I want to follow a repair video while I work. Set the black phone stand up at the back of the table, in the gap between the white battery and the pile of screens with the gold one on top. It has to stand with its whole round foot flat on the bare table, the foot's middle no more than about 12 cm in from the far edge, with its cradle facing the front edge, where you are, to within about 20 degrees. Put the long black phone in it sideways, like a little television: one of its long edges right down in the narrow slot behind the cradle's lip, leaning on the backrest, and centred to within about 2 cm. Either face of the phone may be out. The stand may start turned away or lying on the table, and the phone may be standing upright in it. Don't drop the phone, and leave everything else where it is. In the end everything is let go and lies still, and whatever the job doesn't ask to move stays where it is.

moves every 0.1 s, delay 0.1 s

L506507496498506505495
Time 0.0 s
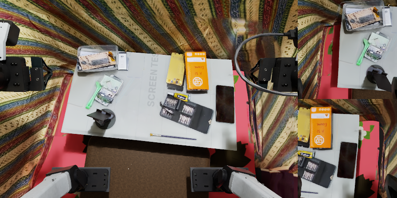C574 R573600295497590544600502501098 L426598291499589545600502497098

L511513493496512510495
L516519489495517514493
L515517486496518517495
L512515486497519518492
L511514487497519519494
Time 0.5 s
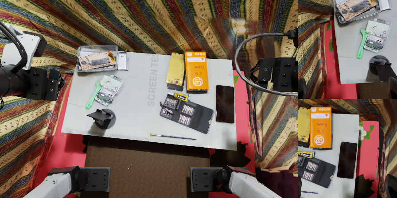C574 R573600295497590544600502501098 L432605288497592539597512479089

L510516488496518519492
L510517488496518519495
L509517488496518519493
L509516487496518519495
L509515488497518519492
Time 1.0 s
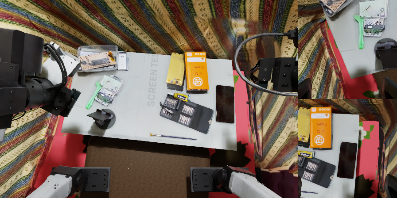C574 R573600295497590544600502501098 L440613284487593535582530451076

L509516488497518519495
L508516488496518519493
L508515488496518519495
L507515488496517519492
L507516488496517519494
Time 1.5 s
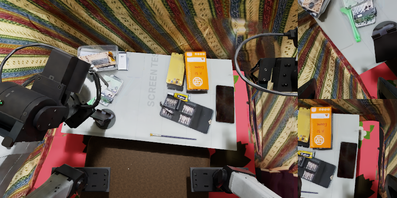C574 R573600295497590544600502501098 L447620280477591534558541429064

L507517488496517520492
L508517489496517520495
L508518489495518520493
L507518490495517520495
L507518490495518520492
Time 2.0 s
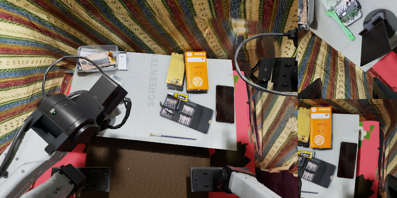C574 R573600295497590544600502501098 L453627276468588535532545417054

L508518489495518520495
L508517489496518520493
L508517489496518520495
L502510494498512515500
L501509495498511514494
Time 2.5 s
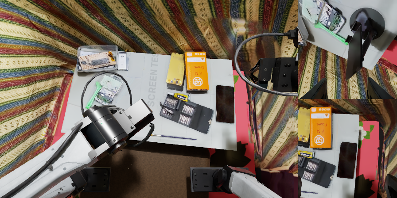C574 R573600295497590544600502501098 L461636272459583539498542409044

L500507495498511514495
L501509494497511515500
L499506495497509512500
L497504496498507511495
L496502496499507510495
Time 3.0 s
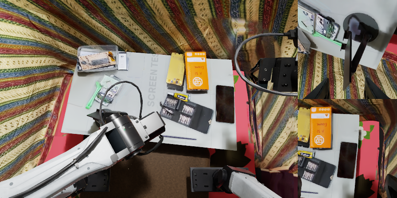C574 R573600295497590544600502501098 L464639271456580542484539409037

L497504495498507511500
L496505495498507511500
L496504496498507511500
L496504496498507511500
L495502497499506510500
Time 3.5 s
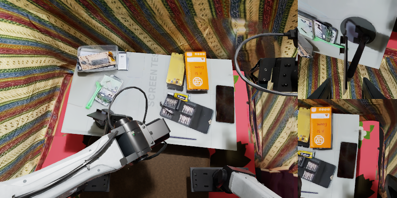C574 R573600295497590544600502501098 L466641269455578543475536410035

L493500498499504508500
L492498498500502507500
L492497499500502506500
L491497499500501506500
L491497499500501506500
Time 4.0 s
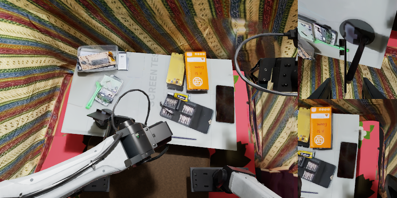C574 R573600295497590544600502501098 L467642269454577544472535411035

L492498498499501506500
L493498498499501505500
L494499498499501504500
L496499498
L498499499
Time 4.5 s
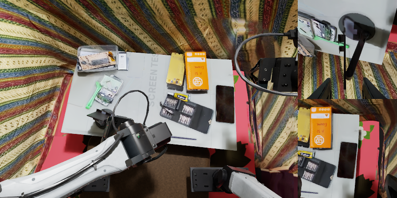C574 R573600295497590544600502501098 L465641269451575545469533411035

hold
hold
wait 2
L496508507501502499500
L493515512501503499500
L493517514502504498500
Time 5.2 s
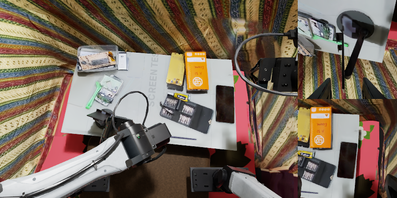C574 R573600295497590544600502501098 L463643269449574545466531411035

L496514516503503496500
L501511516504503495500
L502510515503503495500
L502508513503502495500
L502507512503502495500
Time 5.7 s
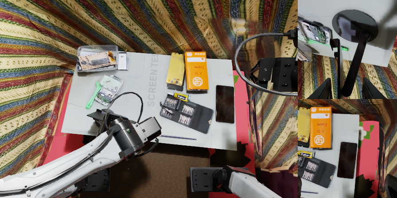C574 R573600295497590544600502501098 L459648272450574546464530412035

L502506511503501495500
L502506511503501495500
L501506510503501496500
L502503508503500496500
L503501507504500496500
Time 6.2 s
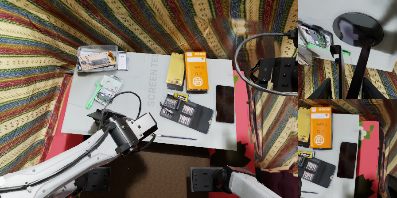C574 R573600295497590544600502501098 L458652275451574546462530412035

L504500507504500495500
L504500506503500496494
L503499505503499496494
L503499505503499496500
L503499504503499496500
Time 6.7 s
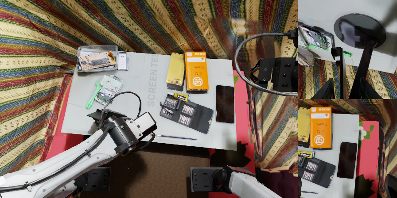C574 R573600295497590544600502501098 L458652275452574547462531413029

L503499504503499496500
L503499503502499497500
L502499502502499498470
L501500501501500499470
L500499501501500499489
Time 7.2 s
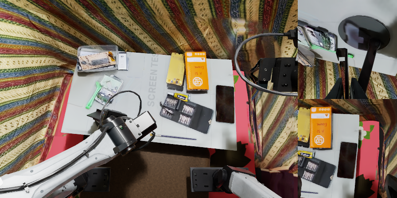C574 R573601295497590544600502501098 L459652276454574548463533413007

hold
hold
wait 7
L501488500500498499497
L502476500500496498497
L505471502500491495497
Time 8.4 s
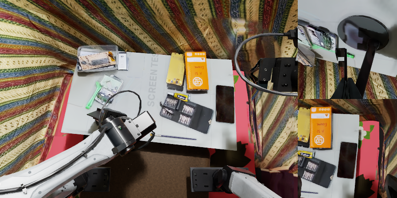C574 R573601295497590544600502501098 L459651276454574549464534413003

L507472503500487491497
L507481501499482489497
L507490498498479488497
L509495498497477487497
L511497499498476486497
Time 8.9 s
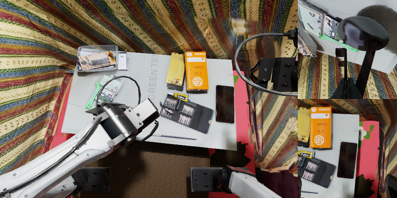C574 R573601295497590544600502501098 L462642278456579543484540410003

L512497500498475486497
L513496501498474486497
L514497501498473486497
L514497501498473486497
L514498501498473486497
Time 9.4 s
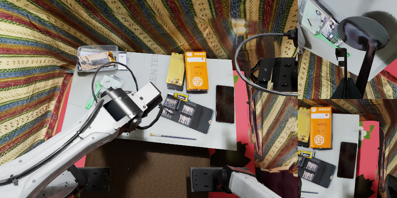C574 R573601295497590544600502501098 L466640280460587529521540411003

L514498501497473486497
L515498502497472487497
L516498502497472487497
L516499502497472488497
L516499502496472488497
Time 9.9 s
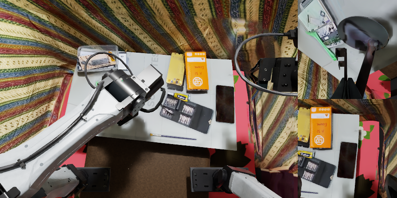C574 R573601295497590544600502501098 L470638283467593518554534423003

L516499503496471488497
L516499503496471488497
L516499503495471489497
L517500503495471489497
L517500504494471489497
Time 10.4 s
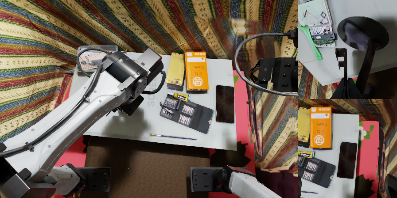C574 R573601295497590544600502501098 L474638285474596508578526442003

L517501504494471489497
L516500504494472490497
L515501503494475491497
L514501501494478492497
L514501501494480493497
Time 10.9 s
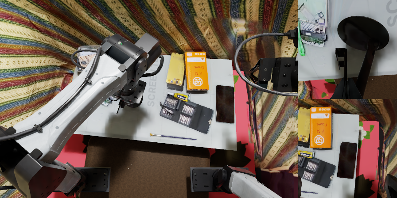C574 R573601295497590544600502501098 L478637289484599498595515472003

L513501502494481493497
L514501503494481493497
L512502501494485494497
L510502499495489496497
L508502497495494497497
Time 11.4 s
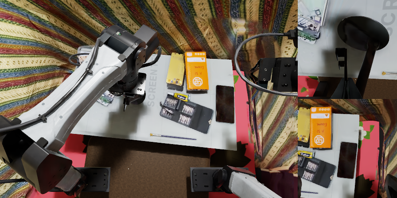C574 R573601295497590544600502501098 L480637290490599494599509488003

L507501497496496498497
L507501497496497498497
L507501498497497498497
L506502498497498498497
L504501498
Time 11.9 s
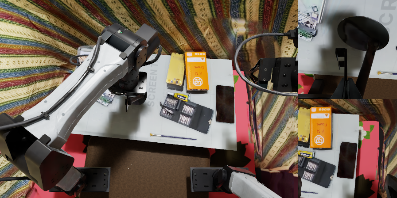C574 R573601295497590544600502501098 L481637290492599491599508492003

L502500498
hold
hold
hold
hold
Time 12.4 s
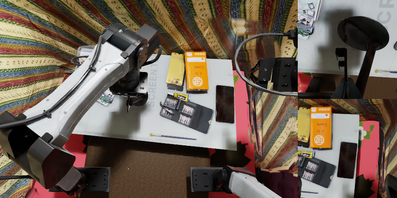C574 R573601295497590544600502501098 L482638290493599489600506493003

L503500504499493498497
L506500508498485496497
L508500512496478494497
L509502513495474494497
L508502512494473494497
L509502510493473494497
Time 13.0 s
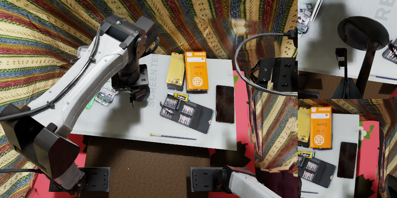C574 R573601295497590544600502501098 L485638294501599486599501516003

L509502510492473494497
L509502511492472494497
L509503511491472494497
L509503511491472494497
L509503511490472494497
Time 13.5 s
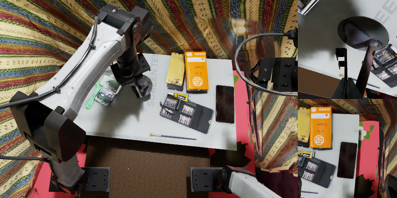C574 R573601295497590544600502501098 L488638300513597480588498548003

L508502511490472494497
L508503511489473493497
L508503512488473493497
L508503512488473493497
L508503513487473493497
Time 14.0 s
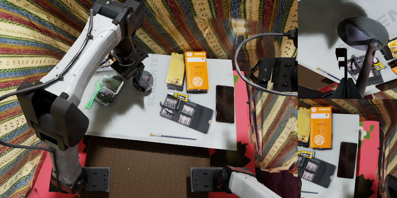C574 R573601295497590544600502501098 L490640306527594477567499574003

L508503512487473493497
L508503513487473493497
L507503513486474493497
L508503515486474493497
L507503516486474492497
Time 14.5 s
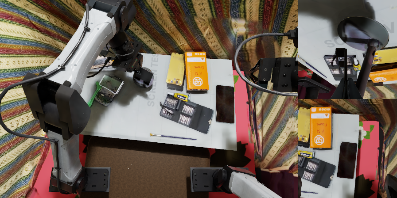C574 R573601295497590544600502501098 L492641313539589476540507591003

L506503514485474492497
L506502514484474492497
L507502516485474491497
L507503516485476491497
L506503513486479491497
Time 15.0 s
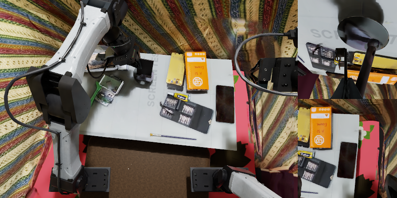C574 R573601295497590544600502501098 L491643319551583476511522597003

L506503511489483492497
L507503508491488493497
L507504505493491493497
L507506504494492493497
L506508504494493494497
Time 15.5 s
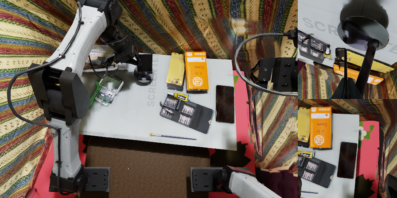C574 R573601295497590544600502501098 L492645323557579477497529596003

L504509503494493494497
L504507501495495495497
L504505499495497495497
L505504498496498495497
L505503498496498495497
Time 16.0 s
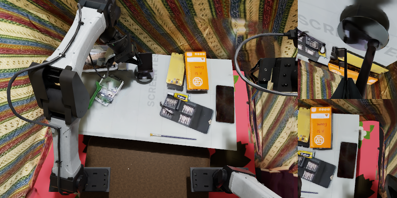C574 R573601295497590544600502501098 L491647324559578478493531595003

L505502498496498495497
L504503498496498495497
L504503498497499496497
L502503498498499497497
hold
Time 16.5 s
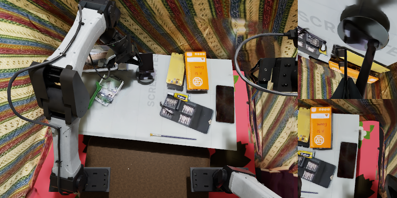C574 R573601295497590544600502501098 L492647324562575477493534594003

hold
L500497501
L500497501
L500497500
L500497500
L500498500
L500497500
L500497500
L500498500
L500498500
L500498500
L500498500
L500498500
L500498500
L500498500
L500498500
L499501500
L499504500
L499505500
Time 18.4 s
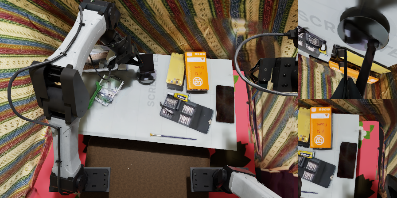C574 R573601295497590544600502501098 L493648324563574477493535594003

L498506500501499500497
L498507500
L498505501
L499502502
L499503503
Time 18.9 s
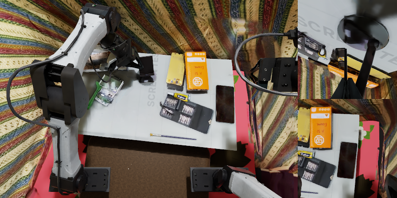C574 R573601295497590544600502501098 L492652324563574477493535593003

L499505501
L498507502
L498509502
L499511502
L499513501
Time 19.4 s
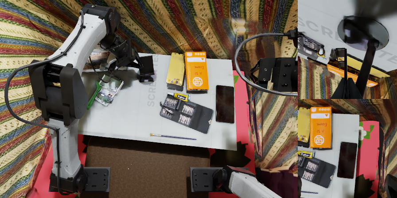C574 R573601295497590544600502501098 L492652324564574478492534594003

L500500500500500500497
hold
hold
hold
L500500500500500500526
L500500500500500500526
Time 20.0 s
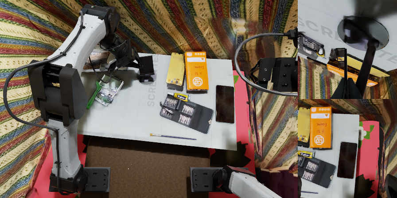C574 R573601295497590544600502501098 L493651323564574478492534594009

L500501500500500500518
L499502500
L499502500
L499502500
R500515496496501500500 L493496502
R500530493493501500500 L487489504
R500542490490502500500 L482483505
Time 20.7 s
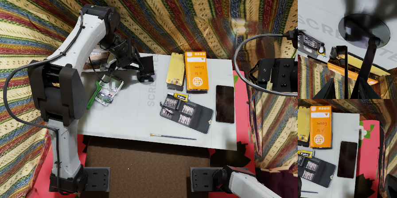C574 R573603294497591541600503501098 L493650324565573479492534594028

R500529493494502499500 L483489502
R501525494496503499500 L480493497500501503500
R501527494496503499500 L477494494500502504500
R501536491493503499500 L472489495503503505500
R501528494494502499500 L475488496504502504500
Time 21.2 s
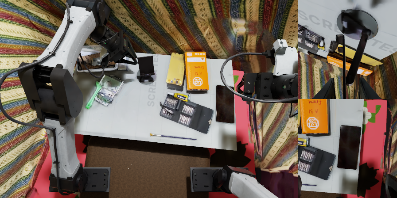C574 R572619290496596529600504499098 L486644326565574482491532594028

R501528495495502498500 L472483496508503505500
R501531495494503498500 L470481494510503505500
R501540492491503499500 L464481492511503506500
R501529494494503499500 L470489492508503506500
R502531495493503499500 L468492492509503507500
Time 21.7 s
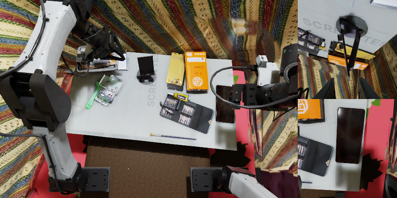C574 R572634285497599517600504496098 L474634326563577492490518598028

R502535494492503498500 L467493491511504507500
R501542492490503499500 L463492491512504508500
R501534493491502499500 L468492496513503507500
R502528495493502499500 L471493499513503507500
R502524497495502498500 L476498499510504506500
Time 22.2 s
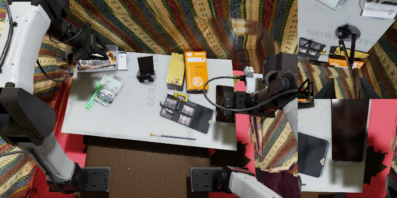C574 R572646283497600507600503493098 L463627322559581502490505599028

R501524495494502499500 L478500500509504506500
R500522494494501499500 L479501501508503505500
R501518495495501499500 L482501500507502505500
R501515495495501499500 L485501500507502505500
R501513495495501499500 L487502500506502505500
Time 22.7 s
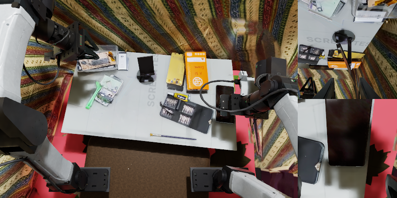C574 R572653282498600503600503492098 L458625321557582507491497600028

R500513494495501499500 L487502501505502504500
R500513493495501499500 L487503501505502504500
R500513493495501499500 L487503501505502504500
R500510494496501499500 L490504501504502504500
R500507495496500499500 L492504502503502504500
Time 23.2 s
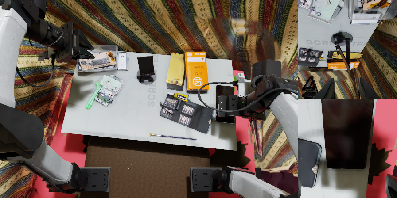C574 R572657281498600500600502490098 L455623320556582511492492599028

R500504495497500499500 L494506502503502504500
R500504495497500499500 L494506502502502503500
R500503495497500499500 L494506502502501503500
R500504494496500499500 L494506502502501503500
R500503494496500500500 L495506502501501503500
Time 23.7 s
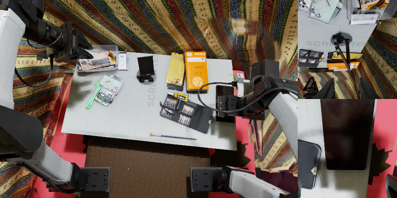C574 R572657282499600500600501491098 L454624320555583511493491599028

R500503494497501500500 L497503502
R500501495 L499501501
R500500496
R500499498
hold
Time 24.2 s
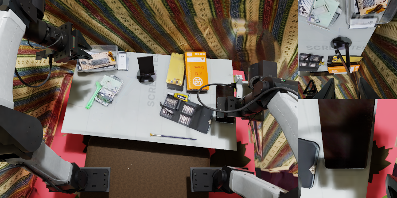C574 R572658280499600497599501490098 L453625321553584512494490599028

hold
hold
hold
hold
R501508497500500500488
R501517494500501500488
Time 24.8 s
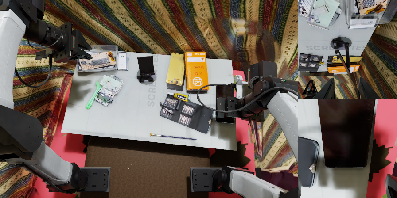C574 R572659280499600497599501490093 L453625321553584512494490599028

R501525493501501500489
R502524497502501500495
R503518504504501499500
R504515508505501499500
R503514508504500499500
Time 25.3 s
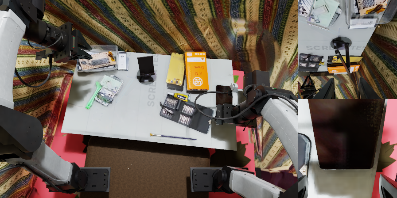C574 R572667276498600495599501489083 L453625321553584512494490599028

R503514507
R503513506
R502511506
R502511505
R502511505
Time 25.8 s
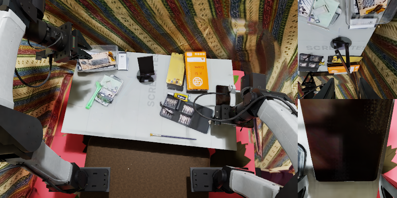C574 R572671276499600496599501489083 L453625321553584512494490599028

R502509504
R502507504
R502504504
R502504503
R502504502
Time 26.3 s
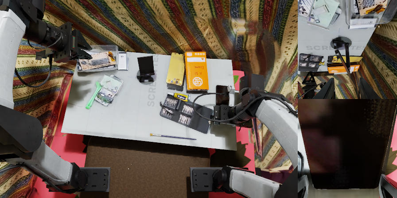C574 R572672277499600496599501489083 L453625321553584512494490599028

R502503502
R501502502
R501502502501500500460
R501502501500500500460
R500502500500500501460
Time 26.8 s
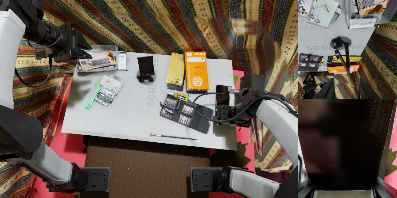C574 R572672277499600497599501489063 L453625321553584512494490599028

R500502499499500500460
R500502499499500500460
R500502499499500500460
R500502499
R500502499
R500502499
R500502499
R500502499
R500502499
R500502499
R500502499
R499489500500499500490
R498475501501498499490
R493468507504494496490
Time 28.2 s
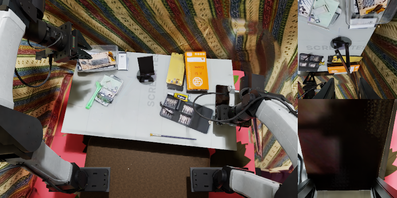C574 R572672277499600496599501489063 L453625321553584512494490599028

R488462511507491494490
R481465518511486491490
R478470521513485489490
R477475523514484487490
R477477526516484487490
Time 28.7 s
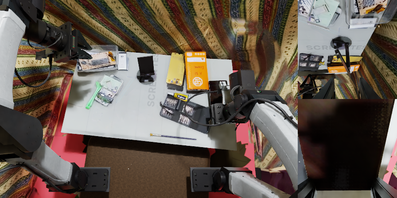C574 R565665279507600502600493506063 L453624321553584512494490599028

R478477529518484486490
R478477532520484486490
R477476533521484487490
R477476534522484487490
R477475534522483487490
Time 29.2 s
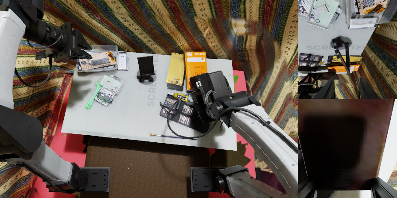C574 R555662285520596519592475529063 L453624321553584512494490599028

R476475534522482487490
R475476533522482487490
R475477532521482486490
R474478532521482486490
R474478533521482486490
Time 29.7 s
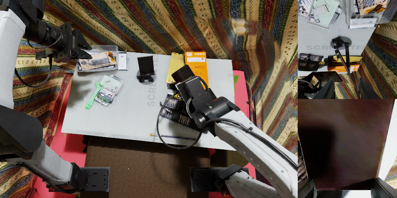C574 R544659293527586544574453547063 L453624321553584512494490599028

R473477533521482487490
R471475534521481487490
R469473534522481488490
R468472534522481488490
R467471534522481489490
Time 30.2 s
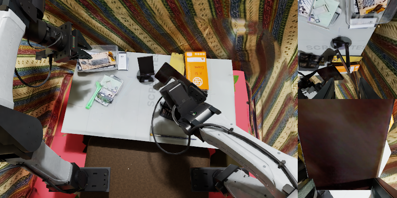C574 R534657301526573563550434556063 L453624321553584512494490599028

R466470534522481489490
R465469533523480489490
R464468533523480490490
R463466532523480491490
R461464533524480492490
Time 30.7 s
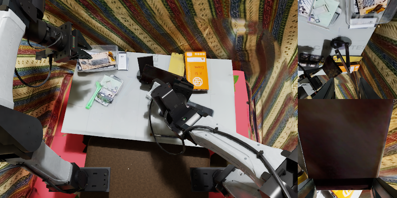C574 R524656309517559579521420556063 L453624321553584512494490599028

R462462531523481493490
R464463528522483495490
R468463524520485497490
R473466518517489501490
R475468515515490502490
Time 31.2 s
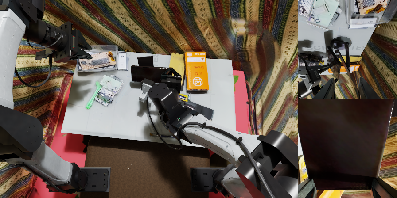C574 R517653316508546589498411546063 L453624321553584512494490599028

R476470513513491503490
R476472512512491504490
R477473511512491504490
R477472512512491505490
R477472512512491505490
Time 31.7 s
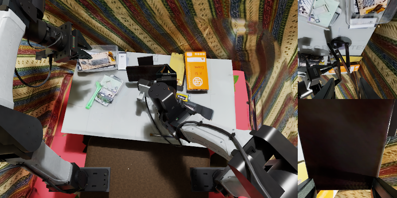C574 R513652318502541591489409541063 L453624321553584512494490599028

R479472511511492505490
R481473509510494506490
R484472508510496508490
R485473507509497509490
R486473507509498509490
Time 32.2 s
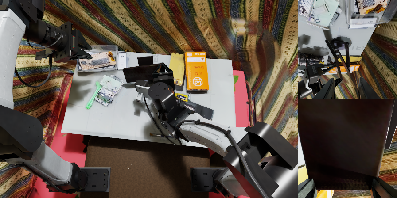C574 R511651319498539592485409538063 L453624321553584512494490599028

R486474506508498509490
R487475507508498509490
R488476507508498508490
R490478506507498507490
R492482505505499506490
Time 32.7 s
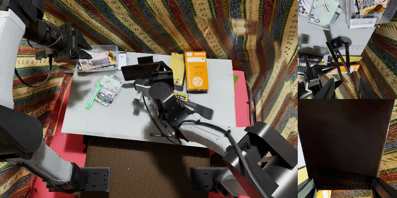C574 R509648320495535594488407534063 L453624321553584512494490599028

R494486503504499504490
R497491501502500502490
R499495500
R501497500
R502498500
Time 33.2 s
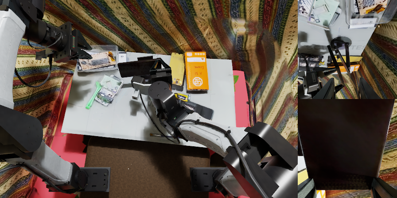C574 R507645321493532595491405531063 L453624321553584512494490599028

R502499500
R502499499
R502500499
R502501500
R502502500
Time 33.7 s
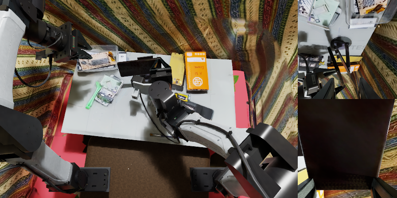C574 R507644321493531595491405530063 L453624321553584512494490599028

R502503500
R502502500
hold
hold
hold
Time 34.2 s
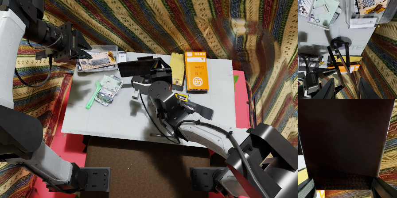C574 R507645321493532595491405531063 L453624321553584512494490599028

hold
R502502501
R504503503500500501490
R505504503
R506505504500499502490
R506507505
R504507503500497502490
R504510502500496502490
R504513502500496501490
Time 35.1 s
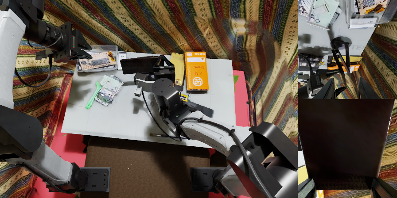C574 R510644323494531595494405530063 L453625321553584512494490599028

R504514501499496500490
R504515501499496500490
R504518501499496499490
R504519501498496498490
R504521501498496498490
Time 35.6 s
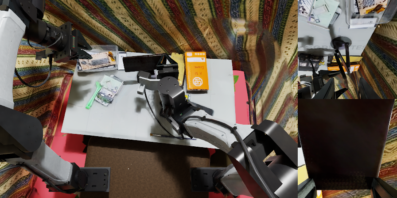C574 R512644325492529595496404529063 L453625321553584512494490599028

R503521501498496498490
R502520500498496498490
R500521500497496498490
R499521499497497498490
R499523498497497498490
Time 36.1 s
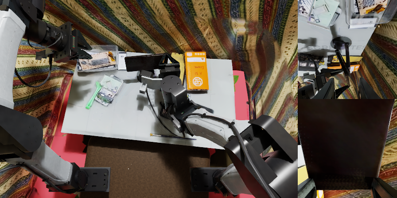C574 R513646326491530595496405530063 L453625321553584512494490599028

R500523497497497498490
R500522496497497498490
R500520496497498498490
R501521495497498498490
R501522494497498498490
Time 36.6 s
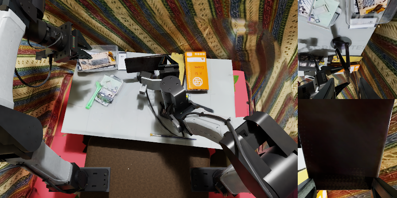C574 R512648327490531595496405531063 L453625321553584512494490599028

R501523494496498498490
R501524494496498498490
R501523493496498498490
R501524493496498498490
R501522493496498498490
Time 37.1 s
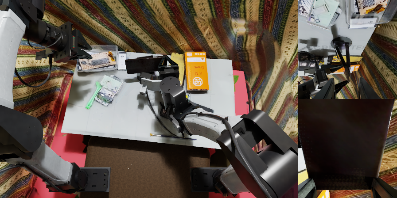C574 R513650326491532594495405531063 L453625321553584512494490599028

R501520494497498499490
R500518494497498499490
R500517494497498499490
R500517495497498499490
R501517495497498499490
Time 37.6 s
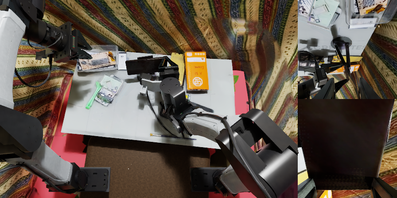C574 R513652326491532594495405532063 L453625321553584512494490599028

R500515495498498499490
R499509497
R499506498
R500506498
R500506498498499498490
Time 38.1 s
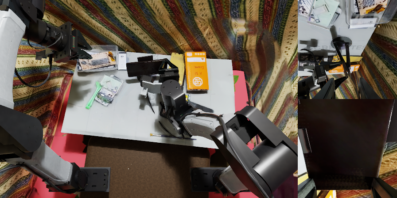C574 R513654325490532594495405532063 L453625321553584512494490599028

R500506498498499498490
R500506498498499498490
R500506498498499498490
R500506498
R500506498
R501506498
R501506498
R500500500500500500490
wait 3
R501500500500500500527
R501500500500500500527
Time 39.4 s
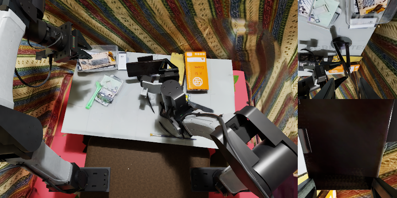C574 R513654325490532594495405532065 L453625321553584512494490599028

R501500500500500500524
R501497502
R502495502
R502495502
R503492491
R504488480
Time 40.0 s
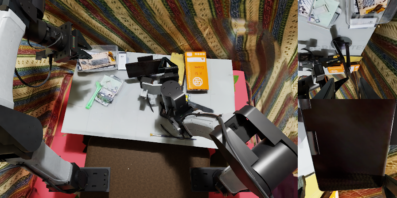C574 R512655324488534593495406533089 L453625321553584512494490599028

R507478470
R506467466502502501500
R507459467502503502500
R509458467501504502500
R511457468500504500500
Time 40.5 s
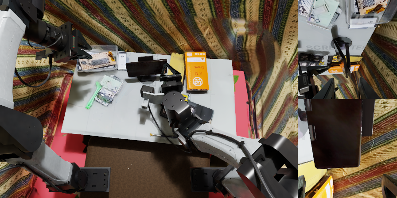C574 R513643312486530594495405530089 L453625321553584512494490599028

R512457469498504499500
R512475480497504498500
R510489490496505497500
R507500498497504497500
R504499500498503499500
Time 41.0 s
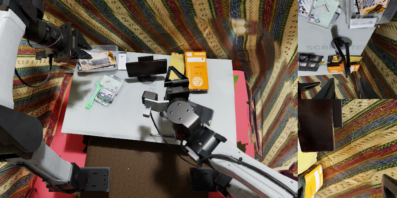C574 R515633304487532594494405531089 L453625321553584512494490599028

R502493501501503501500
R501491502502503502500
R500490502502502503500
R500491502502501503500
R500494501
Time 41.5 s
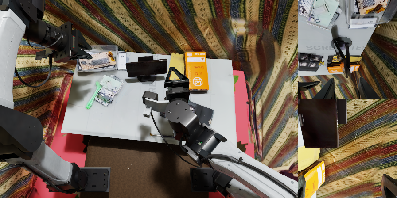C574 R516634304490533594494406533089 L453625321553584512494490599028

R500496500
R500496500
R500497500
R500497500
hold
hold
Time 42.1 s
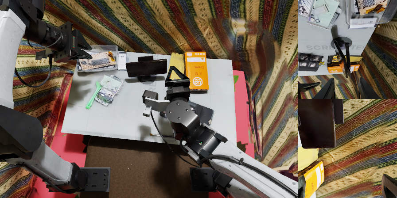C574 R516633304490532594495405532089 L453625321553584512494490599028

hold
hold
hold
hold
hold
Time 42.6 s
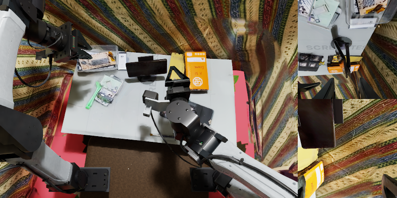C574 R516632304490532594495405532089 L453625321553584512494490599028

hold
hold
hold
hold
hold
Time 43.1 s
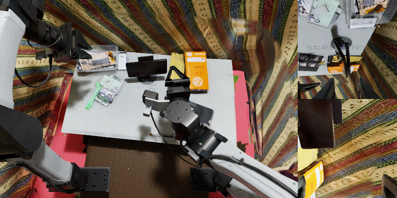C574 R516632304490532594496405531089 L453625321553584512494490599028

hold
hold
hold
hold
hold
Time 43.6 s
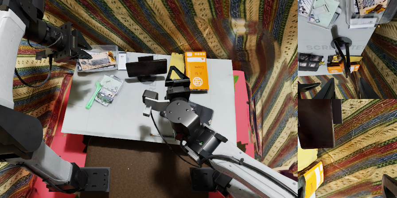C574 R516632304490532594496405531089 L453625321553584512494490599028

done
